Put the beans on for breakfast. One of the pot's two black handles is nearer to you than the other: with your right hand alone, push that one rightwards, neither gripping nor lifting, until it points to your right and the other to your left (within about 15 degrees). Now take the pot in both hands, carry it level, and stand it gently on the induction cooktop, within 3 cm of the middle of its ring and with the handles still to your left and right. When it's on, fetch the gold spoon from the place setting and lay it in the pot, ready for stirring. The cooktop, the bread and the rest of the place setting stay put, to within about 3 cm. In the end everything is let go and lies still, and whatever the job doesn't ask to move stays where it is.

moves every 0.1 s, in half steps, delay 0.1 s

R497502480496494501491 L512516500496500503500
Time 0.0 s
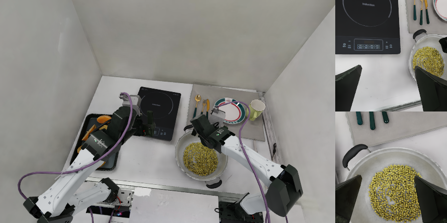C556 R555703353528567569590505458087 L479668348535551579594476475086

R492506463490488500491 L522530501492498503500
R488510433482480501477 L537552503487496508488
R484512407476472500483 L545570505485492510488
R487510411478474499487 L536562509487490508491
R490514406475472498482 L534560511489486508491
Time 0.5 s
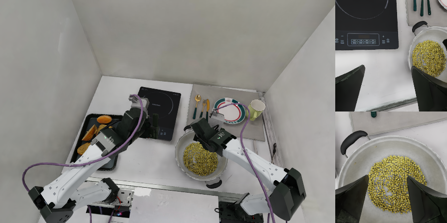C556 R552704346522571567593505465063 L485676346534558574594478473075

R489518402473472496483 L537552515491484505492
R493522410473474494487 L535542515495486505494
R492520404473472496483 L542552512493488505492
R493520400471472496484 L543554514493486505492
R496520408475474496488 L536546513494486503494
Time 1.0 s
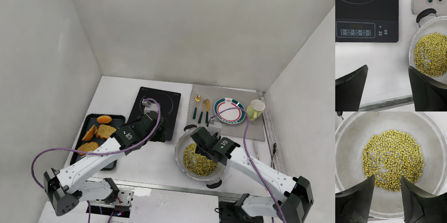C556 R549706332512579560598502479036 L492687346528568568596482478063

R496520404473474496485 L539552514493486505491
R495522402473474494486 L541550514495486505491
R498524405473476494489 L539542514496486503494
R497526399473474494491 L545544514494488503491
R499528401473478496492 L543536516496488503492
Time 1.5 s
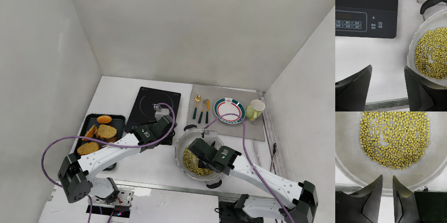C556 R546708317503586551600500495015 L500701346521576562598487482051

R499528401475480496494 L543528520498488500494
R503522425481486497500 L537512519502490498500
R505520437483490496494 L533504519504490497492
R508518446486494498494 L529498518504490497492
R506518446486492498500 L529500518504492497494
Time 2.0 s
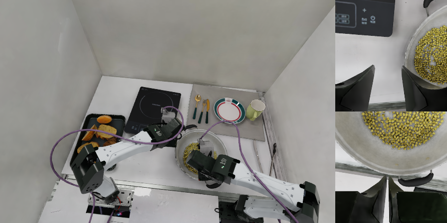C556 R544712305497591542600499508001 L505709346516581557599490486040

R506516448488494498500 L525504517504492499500
R508514456489494496500 L518502513504492499500
R508514460491496495500 L520496515504492499500
R511514464491496495500 L518494515506494497500
R513514466491498495500 L518494515506494499500
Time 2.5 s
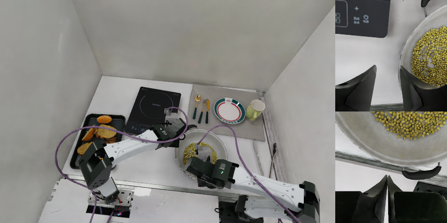C556 R542714299495593537599500513000 L509713346514582555599491488037

R511512466491498495500 L514498512504494499500
R512510470491498497500 L514496512504494499500
R513508476493498497500 L512492512506494499500
R513506482495500497500 L510486513506496499500
R514504484 L508484513508496499500
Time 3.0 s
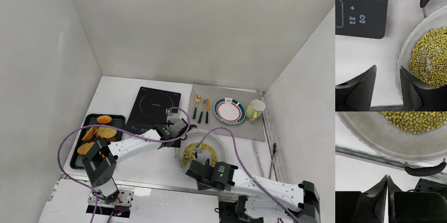C556 R542715296494593535599501515000 L510714346513583554599491489037

R514504484495500495500 L508486513508496499500
R514504486495500495500 L506488511506496499500
R512504488 L504488512506496499500
R511504490 L501492510
R507502495 L499496506
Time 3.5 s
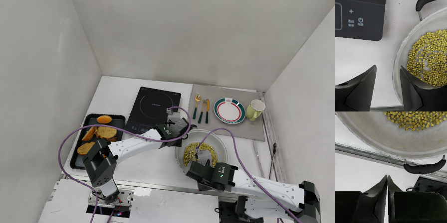C556 R543715294495594534599500515000 L511713347514582556599491489037

R504502497
hold
hold
hold
R500512502
R502526502502502500500
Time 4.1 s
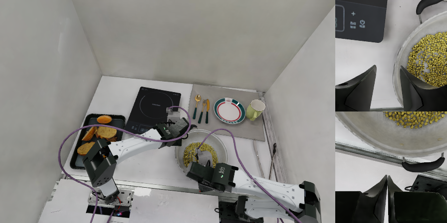C556 R544715294496594533599499515000 L511713348513581557599491490037

R504548501
R497562505
R494562511505502507500
R492556517505502509500
R503532522506498511500
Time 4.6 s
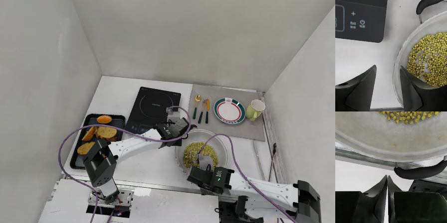C556 R548726291501595531599495514000 L511713348513581557599491490037

R518514526506494511500
R536498527506488511500
R551494527505480507500
R562498525504474501500
R566500522502468498500
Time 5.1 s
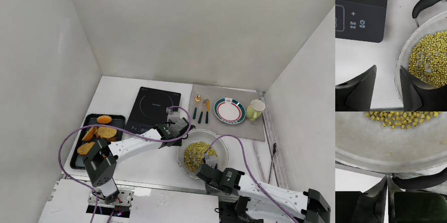C556 R555729294494594532599501516000 L511713348513581557599491490037

R566502524501466496500
R567502526501464496500
R567502528499462494500
R565502531499460494500
R562502533499458494500
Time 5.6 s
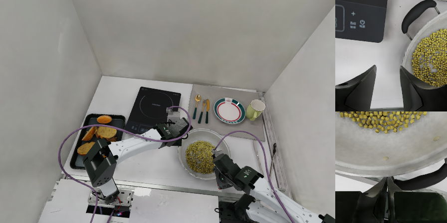C556 R567728300489594533597502525000 L511713348513581557599491490037

R558502538499456496500
R553502543500454498500
R550502549502454498500
R543498560504454501500
R540490575510454502500
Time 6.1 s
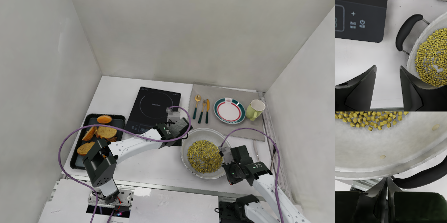C556 R580730304487596525592502539000 L511713348513581557599491490037

R536482592517456504500
R535480600519458503500
R534480604521460503500
R534480608521462503500
R528480607521464503500
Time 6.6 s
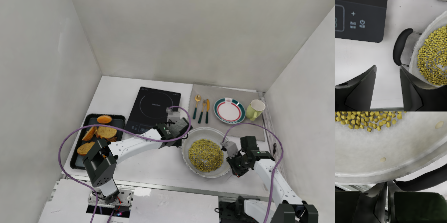C556 R588731312482597518584505554000 L511713348513581557599491490037

R526482603521466503500
R520484594521470503500
R517486588521474505500
R515480562521488507500
R516474542524500509500 L502502498
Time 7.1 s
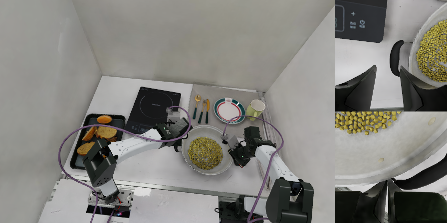C556 R592731323478596517575505566000 L511713348513581557599491490037

R519456530528518512500 L502504498
R520442527533530515500 L502504498
R518434528533538519514 L502506498
R512436527530542522505 L504508497
R504448528528544526506 L504510497
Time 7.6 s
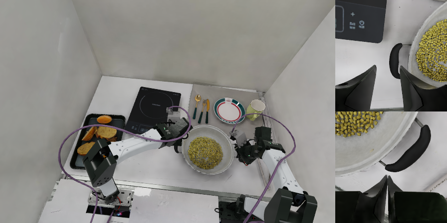C556 R596723326477592533583500556005 L511713348513581557599491490037

R503452534528546526500 L503510495
R504460542528548526508 L503508495
R505466546530548526508 L503508495
R505476550530550526514 L501510496
R506478556532550524509 L501510496
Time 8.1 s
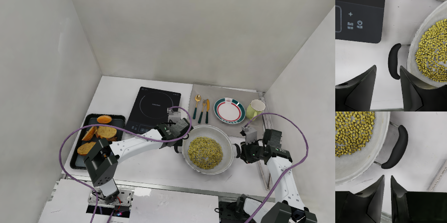C556 R597718328479584550595506530011 L512713348513581557599491490037

R509476559532548522515 L501510496
R511476561531544520510 L499510496
R513476557531538516507 L499512496
R514478554528536512510 L499510496
R516476552528534510509 L499512494
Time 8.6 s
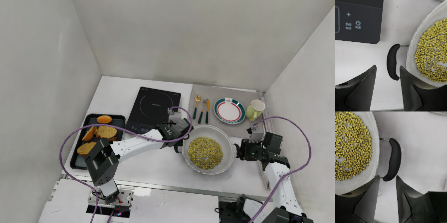C556 R597718333483577562599515508027 L513714348514581557599490490037

R518476552527534508507 L499512494
R515476548525528506500 L499510494
R514476540521518503500 L497510494
R514474536518512499500 L495510495
R511476531516506498500 L495510497
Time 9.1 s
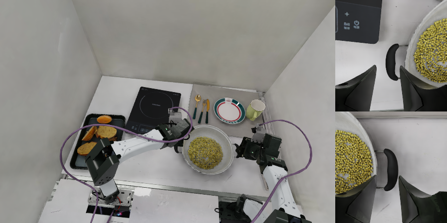C556 R598717337491571570597522490036 L513714348514581557599490490037

R510480527516504496500 L495510497
R508480525514502496500 L495510497
R508482523514500496500 L493510497
R507482521512500496500 L493508497
R506486515510500497500 L494506499
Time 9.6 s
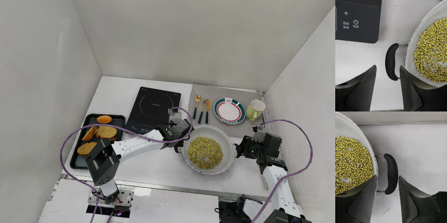C556 R599716339492569572597523489036 L513715348514581557599490490037

R503490510506500497500
R503494506
hold
hold
hold
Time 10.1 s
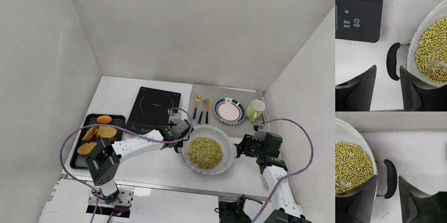C556 R599715341493566575597522490036 L513715347513581557599491490037

R502504502 L502504502
R505508505 L507508503
R505510507 L507510503
R507514507 L509512505
R507518507 L511512504
R507518505 L509510505
R509522503 L509512503
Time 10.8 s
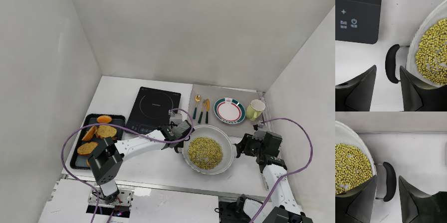C556 R600715342493566575597522490036 L514718348513582556599491490037

R508528499 L507514503
R506528497 L507510503
R506528497 L505512503
R506526497 L502514502
R506524497 L502512502
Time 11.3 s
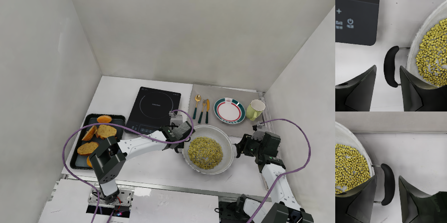C556 R600718343493566575597522490036 L515720348513582556599491490037

R505528495 L502514502
R505528495 L505512503
R506526497 L505510503
R504528497 L505512503
R504528497 L505514503
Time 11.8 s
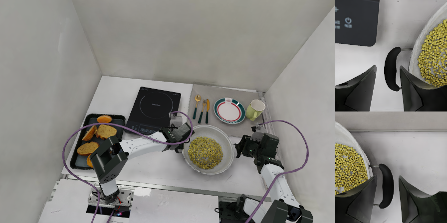C556 R600721343493566575597522490036 L514723348513582556599491490037

R503526495 L504512501
R501526496 L504514501
R499526496 L507514503
R497524496 L507510503
R495528495496500501495 L505512503502500500494
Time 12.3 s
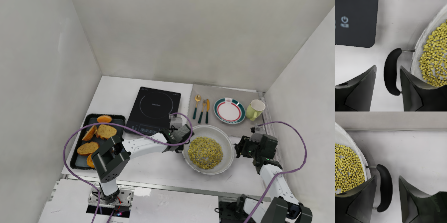C556 R600724343493565575597521490036 L515727348513582556599491490037

R493526497498500500495 L505514503502500500494
R495526497 L505512503
R495522497 L505508503
R498514498 L504502501
R500510498 L504496501
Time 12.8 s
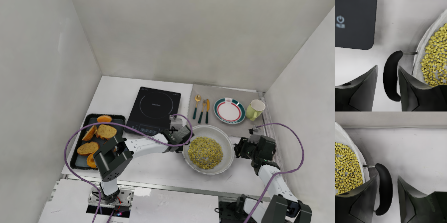C556 R599726343493565575597521491032 L515729348513582556599492490031

R499512496 L502496502
R499512494 L502496502
R499512494 L500496502
R499510494
R500504498
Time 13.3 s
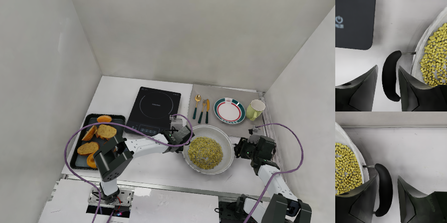C556 R599727343493566575597521490032 L515729348513582556599491490031

hold
hold
hold
R500500500500500500469 L502498502500500498469
R500500500500500500469 L502498502500500498469
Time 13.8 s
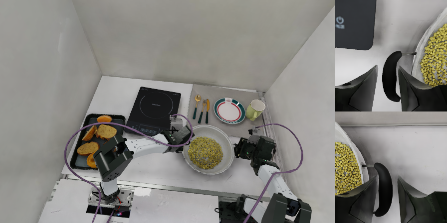C556 R599728342493566575597522490027 L515729348513581557599491490026

R500500500500498500479 L500498500500500500479
R506500499500500498481 L496500501500500502481
R504500499500500498481 L496500501500500502481
R504500499500500498481 L496500501500500502481
R500482500 L498482500
R500464500 L500464500
R498432500 L498432500
R500400502 L498400502
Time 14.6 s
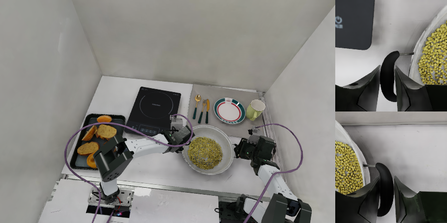C556 R598727341492567574597523490020 L516728348513582556599491490020

R489372524506500497490 L491374518
R478358540510498497490 L478362528
R454386559510498499490 L456384547503500495490
R439418568508500501490 L442412559
R437452568505502503490 L438440562
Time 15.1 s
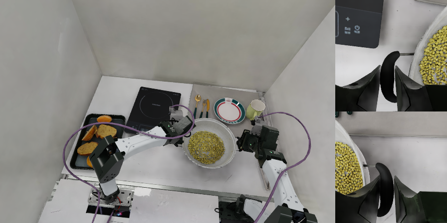C556 R596711346494568573598520490020 L513713352511582556599492492020

R438470570 L439458566501504496490
R441466576508502501490 L443458575505506493490
R438458584514502500490 L443456581511506492490
R439454590518502497490 L442454588513504490490
R439452594518502497490 L443454589515504490490
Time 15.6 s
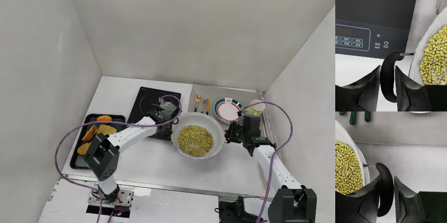C556 R583712356491572569597522489020 L500713362509586551600495492020

R441452594518502497490 L445454589515504490490
R444452595518502497490 L447456591515504490490
R445454593518504497490 L449456595514506488490
R447456591518506497490 L452458596514508488490
R449456593516508496490 L453458602515510490490
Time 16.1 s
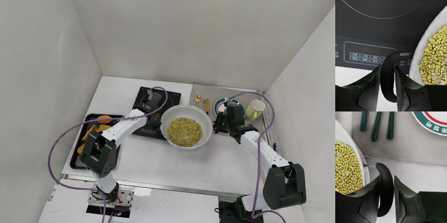C556 R569712370490572569597522492020 L486712374508586551600495494020

R451458592516508496490 L455460604517510489490
R451458590516508496490 L457458604517510489490
R452460586514508496490 L457460602517510489490
R452460584512510496490 L454460600515510490490
R452460582512510496490 L454460600515510490490
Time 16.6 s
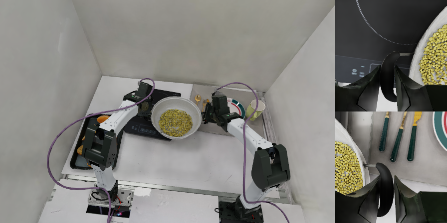C556 R557712385490570570597522493020 L474713388508586551600494495020

R450462582512510496490 L454458598515510490490
R449464578510510497490 L454460596515510490490
R452464572508508497490 L456460587513510490490
R452466572508508497490 L454460586513510490490
R450468570508508497490 L454460586513510490490
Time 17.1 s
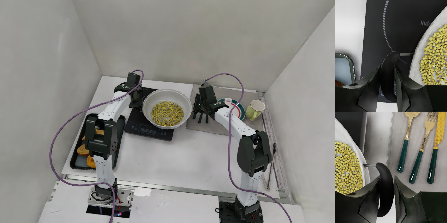C556 R545711399490569571597521493020 L462713403509585552600493495020

R466466554508508497490 L466460570513510492490
R465468552508508497490 L468462568513510492490
R467468547506508497490 L467462566511510490490
R478464540506508497490 L480460556511510490490
R474470540508508497490 L476464558513510492490
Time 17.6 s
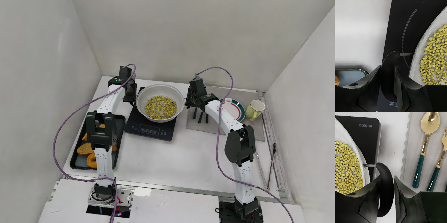C556 R535712410490569572597521493020 L453713413509585552600493495020

R476476532506508497490 L479468546511510490490
R482472531506508497490 L484468545511510490490
R487482524508508497490 L490476540513510492490
R498490512508508497490 L498482529513510490490
R503490510508508497490 L506486523513510490490
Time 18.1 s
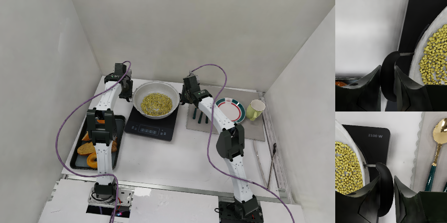C556 R530714416490569571597521493020 L447715419508585552600494495020

R505488509508508497490 L508482525513510490490
R505492509508508497490 L508488523513508490490
R505498509508508497490 L508494523513508490490
R505504509508508497490 L507498521513508490490
R505508507506506497490 L507502519511508490490
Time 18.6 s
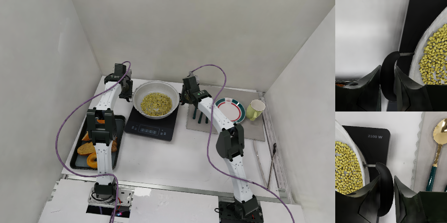C556 R530715416491568572597521493020 L447716420509584553600493494020

R505510503504506497490 L508504513509508491490
R506512499502506498490 L507504509505508491490
R505512495500506498490 L507504505505508491490
R507512493497506496490 L508504501501508492490
R507512491495506497490 L508504501501508492490
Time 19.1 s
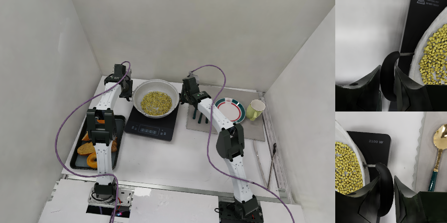C556 R530715418491565575597522493020 L447716422509582556600493493020

R507512491495506497490 L508506499501508492490
R506512489495506497490 L508506499501508492490
R507512491495506497490 L508506499501508492490
R507512491495504497490 L508504497499506494490
R507512491495504497490 L507506495497506494490
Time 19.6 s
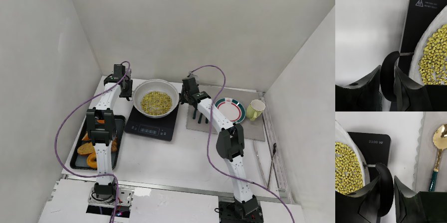C556 R530715418492565575597522492020 L447716423511581557599492492020

R507512491495502497490 L507506493497504494490
R507512491495502497490 L507506493497504494490
R507512493 L507506491495504497490
R507512493 L507506491495502497490
R507512493 L507506491
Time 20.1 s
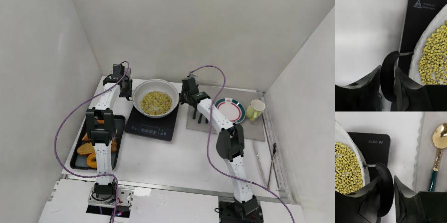C556 R529715418493565576597521491020 L447716423513580558599491491020

R507512493 L507506491
R507512493493500497517 L507506491496502499517
R507512493493500497517 L507506491496502499517
R507512493493500497516 L505506491496502499516
L502494502
R491492507503496506500 L502486514506498501500
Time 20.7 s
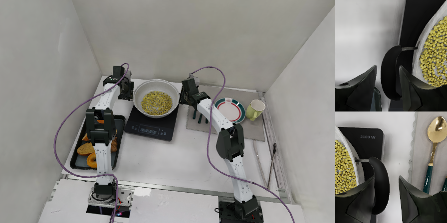C556 R532717416496568573598518488036 L447718420515583554599488490035

R491490509505496505500 L500484516507498503500
R491490509505496505500 L498484516507498503500
R491478507507496505500 L497472519507498503500
R491466507509498505500 L493462521507498503500
R494442503513500504500 L491440522504496501500
R498418500517500504500 L489430518
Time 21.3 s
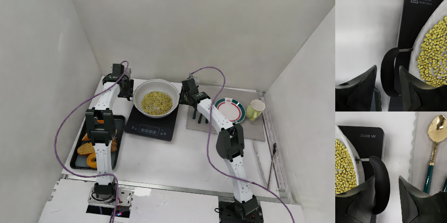C556 R531717416496569573598518489036 L448714422515581556599489489035

R508390485521500503500 L498418502500498502500
R517362467523502503500 L509410482500500502500
R536356454522502501500 L534438456501500504500
R530366469522502501500 L529464461
R540390470520500501500 L548468454507500503500
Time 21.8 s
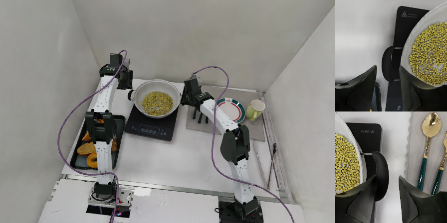C556 R534710410496568574598518489036 L450700424516580558599489488035

R552418468516500498500 L557452459517500504500
R550444468512500496500 L540450470521498503500
R558438469512500498500 L546436481529496504500
R562426470516500500500 L553436490533496503500
R571428459516498500500 L564448480531494503500
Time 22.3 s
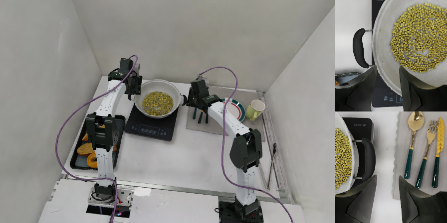C556 R542705402498568574598516488036 L462699414519579558598489482035

R556428469516498502500 L547454487527492502500
R554428472518496501500 L553454490528492500500
R554432470516494502500 L554454494528492500500
R564446456512494500500 L559458489528490500500
R554444466512494500500 L546458495524490500500
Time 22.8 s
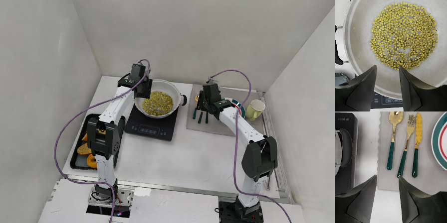C556 R554702394500568574598514488036 L476697408520575563597492478035

R552440468514494502500 L556460496524492500500
R552442466514494500500 L556462498524490498500
R562452454512494498500 L562468495524488500500
R554452466512494498500 L544468497522486499500
R554450466512494498500 L554466494522488499500
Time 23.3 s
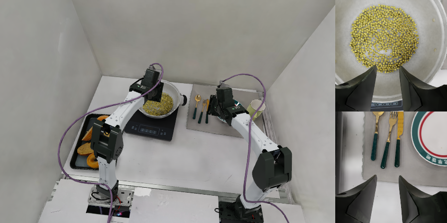C556 R567700386501568573598513487036 L490697404521571567597495475035

R553452464512492498500 L554468496522488497500
R561462450510492499500 L562470495522488499500
R553462460510494499500 L545474501520486499500
R551458460510492499500 L555478500518488499500
R550462458508492497500 L559482503518488497500
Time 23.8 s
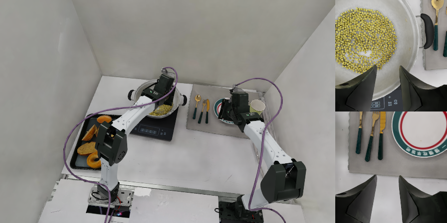C556 R579697378502567574598512486036 L505695399523567571596496473035

R561470446505492495500 L570486506520488497500
R551474452503492495500 L554486512518486497500
R526474470506492497500 L562488509518488497500
R502478486506490499500 L564486511518488497500
R493486491504490499500 L574484509520488497500
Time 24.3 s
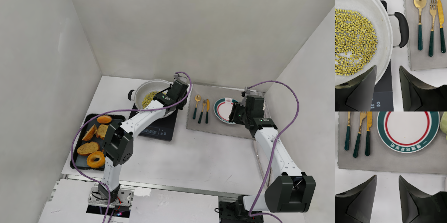C556 R589694372503566575598511486036 L518696395523564573596498471035

R493488491504492499500 L555486514518486497500
R495484493504494499500 L560498509518488497500
R495484493504494499500 L559506513518486497500
R497484494504496499500 L569512516520486497500
R497486494 L548506521518486495500
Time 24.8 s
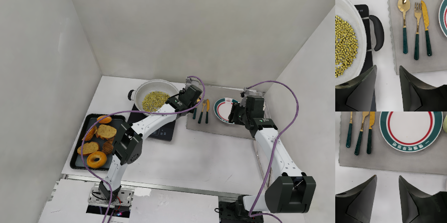C556 R588694371501566575599511490036 L532698393524561576595500470035

R497492496 L544520522518488495500
L538530527518488495500
R500504500 L542540534517488493500
R500504500 L536562541516488496500
R500504500 L533570546516488496500
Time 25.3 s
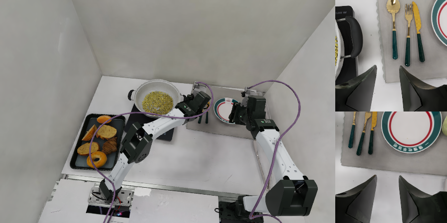C556 R588692371500565576599511491036 L542707394524558578595501470035

L531556544515488494500
L524550549517490493500
L516542552515490494500
L513532557517490491500
L509514549515490494500
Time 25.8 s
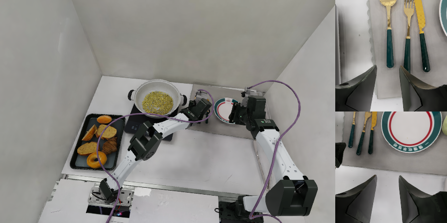C556 R588692371500565576599511491036 L547724397523558578596502470035

L503506548515490494500
L497498549513492494500
L494498552513492494500
L489500550514492496500
L489504546512492498500
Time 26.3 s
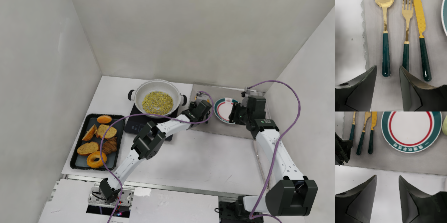C556 R588692371500565576599511491036 L549729401524556580596501471035

L492504542510492499500
L494502539510494499500
L494500539510494499500
L490498538510494499500
L489494536510494497500
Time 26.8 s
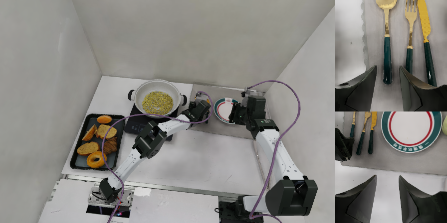C556 R588692371500565576599511491036 L549732403523555580596501472035

L491490532510494497500
L492488529510494497500
L492490527508494499500
L492490526508494499500
L491490524508494499500
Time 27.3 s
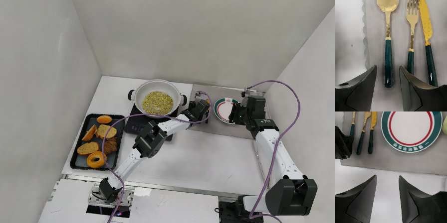C556 R588692371500565576599511491036 L549732405523554581596501472035

L491492518506496499500
L492494511504496501500
L495498505
hold
hold
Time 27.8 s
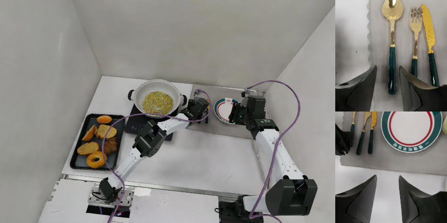C556 R588692371500565576599511491036 L548731408522552583597501474035

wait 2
L501500496
L501500496
L501502496
L501502496
L501502496
L501502496
L501502496
L501502496
L501502496
hold
L502504502
L505504505
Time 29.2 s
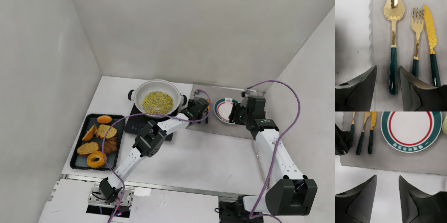C556 R588692371500565576599511491036 L547731408521552583597502475035

L509506509
L512510510
L509514509
L507518509498500500495
L507518507498500500495
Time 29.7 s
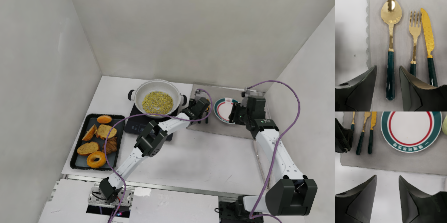C556 R588692371500565576599511491036 L549732410521551583597501475035

L507516507498500500495
L505518505
L503520504
L500520502
L501520504
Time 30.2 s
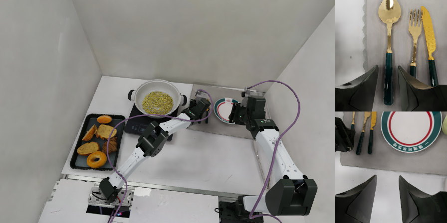C556 R588692371500565576599511491036 L550735411521552583597502475031

L503520504
L503520504
L503520506
L503518506
L505516505
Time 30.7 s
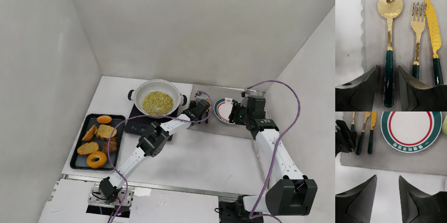C556 R588692371500565576599511491036 L550738411520553582597503475031

L503522504
L500528502
L500528502
L498534498
L495540497
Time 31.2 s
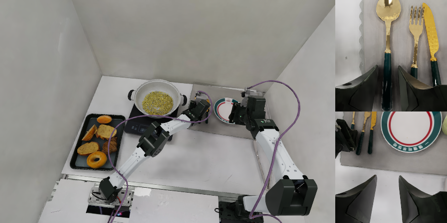C556 R588692371500565576599511491036 L551738411521551583597501475031

L495540497
L493540495498500502470
L493540495496500503470
L493540493496502503480
L491540493494502503488
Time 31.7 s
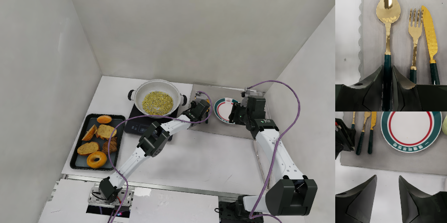C556 R588692371500565576599511491036 L551738412522549584597500475013

L493540491494502503488
L500500500500500500488
L500500500500500500490
hold
hold
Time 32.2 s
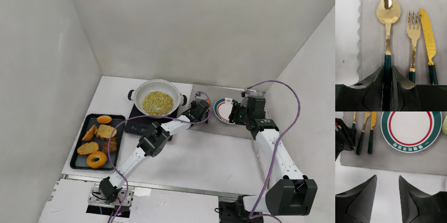C556 R588692371500565576599511491036 L552738413523547585597499475013

L500482498
L502464498
L501426494502500500490
L503390491506500499490
L502348486512500496490
L502348490514500496490
L505352495515500492490
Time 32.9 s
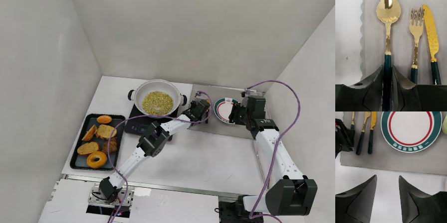C556 R588692371500565576599511491036 L550736411521550584597502475013

L509324493520500487490
L507348495518500487490
L500320488523500489490
L501336492522500487490
L499358492519498489490
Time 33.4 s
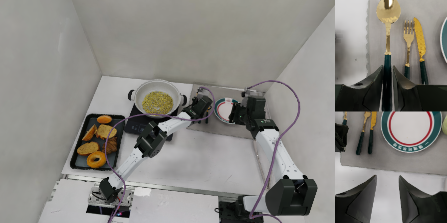C556 R588692371500565576599511491036 L551723410522547585597502474013

L494342487521498489490
L464334479519500491490
L467348481517500491490
L472356486517500489490
L466340487520502485490
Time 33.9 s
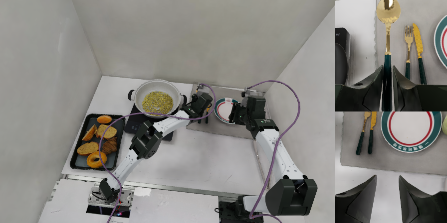C556 R588692371500565576599511491036 L548711406522544587596504473013

L441372483514504488490
L416386478511504490490
L409380487510506486490
L434380504513504482490
L436394506511506482490
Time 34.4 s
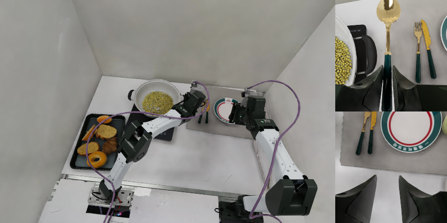C556 R588692371500565576599511491036 L535703402522546586596506472013

L437414497510508484490
L423432487504512489490
L438428493506510489490
L437416497510510486490
L437416495510510486490
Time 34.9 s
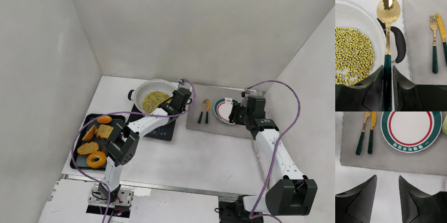C556 R588692371500565576599511491036 L521700401523549584596505471013

L423428485506512489490
L440428493508510489490
L436428493508510489490
L436434489507512491490
L423444483505512493490
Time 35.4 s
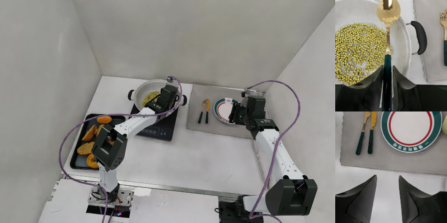C556 R588692371500565576599511491036 L508698399526551582595503469013

L437442487507510493490
L435442487505510493490
L437448483501514494490
L422460479497514496490
L437460481499512496490
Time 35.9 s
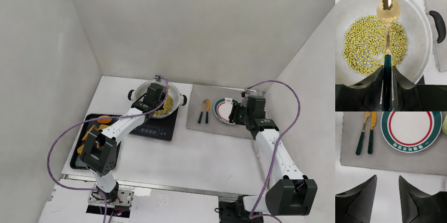C556 R588692371500565576599511491036 L495696398527553580594502466013

L449480483490512501490
L461502484479514505490
L474528486465512509490
L482534499463508512490
L496526503471508508490
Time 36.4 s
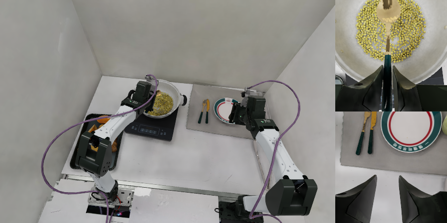C556 R588692371500565576599511491036 L482700396526566571593502465013

L503528493473508506490
L503518491477506506490
L504504499482504503490
L505500505486504502490
L505498503488504502490
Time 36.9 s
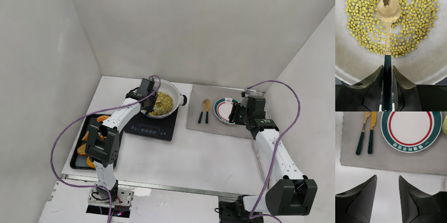C556 R588692371500565576599511491036 L481710396521580557593502463013

L504494501492504499490
L505492503
L504494501
L504500499497504496490
L504500499
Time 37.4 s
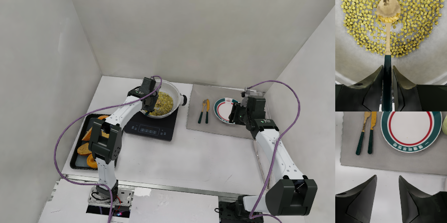C556 R588692371500565576599511491036 L481712396519582553593502463013

hold
L504500499
L504500499
L504500499
hold
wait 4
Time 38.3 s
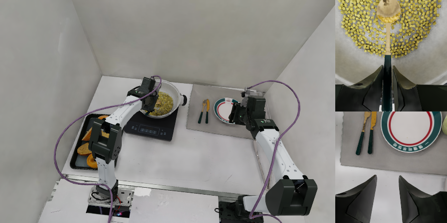C556 R588692371500565576599511491036 L482712396522582552592500461013

hold
hold
L498498498500498500518
L500498498500498500518
L500498498500498500517
L501494504
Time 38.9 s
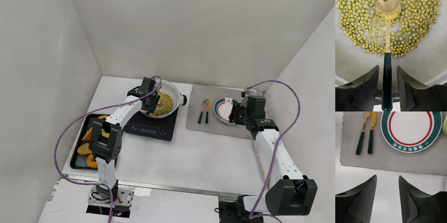C556 R588692371500565576599511491036 L482713396522583551592500461029

L501490506
L501490508
L501490508
L501476504
L498462500
L495436491
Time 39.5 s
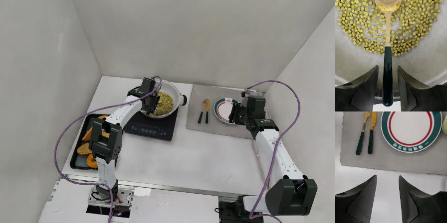C556 R588692371500565576599511491036 L482713395521584550592500461029

L491412481506500499500
L482392462512500496500
L475378443517500493500
L469372428525500490500
L464384419527498490500
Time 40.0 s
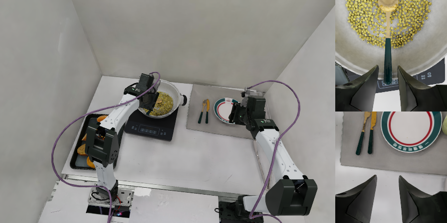C556 R588692371500565576599511491036 L480700392523581554592500461029

L470432438517498493500
L481470466508498497500
L490500489
L491518497
L491518497
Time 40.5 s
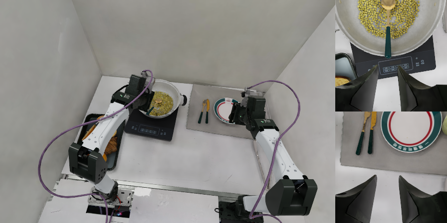C556 R588692371500565576599511491036 L477686383527573563592500461029

L493518495
L493514497
L498506498
hold
hold
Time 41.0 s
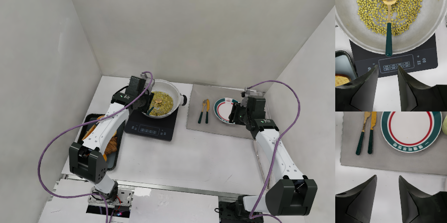C556 R588692371500565576599511491036 L476689383526575561592500461029

hold
hold
hold
hold
hold
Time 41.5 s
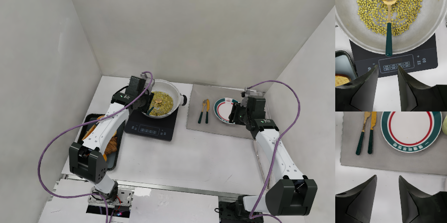C556 R588692371500565576599511491036 L476689383526575561592500461029

hold
hold
hold
hold
hold
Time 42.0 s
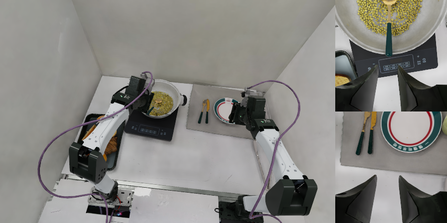C556 R588692371500565576599511491036 L476689383526575562592500461029

done
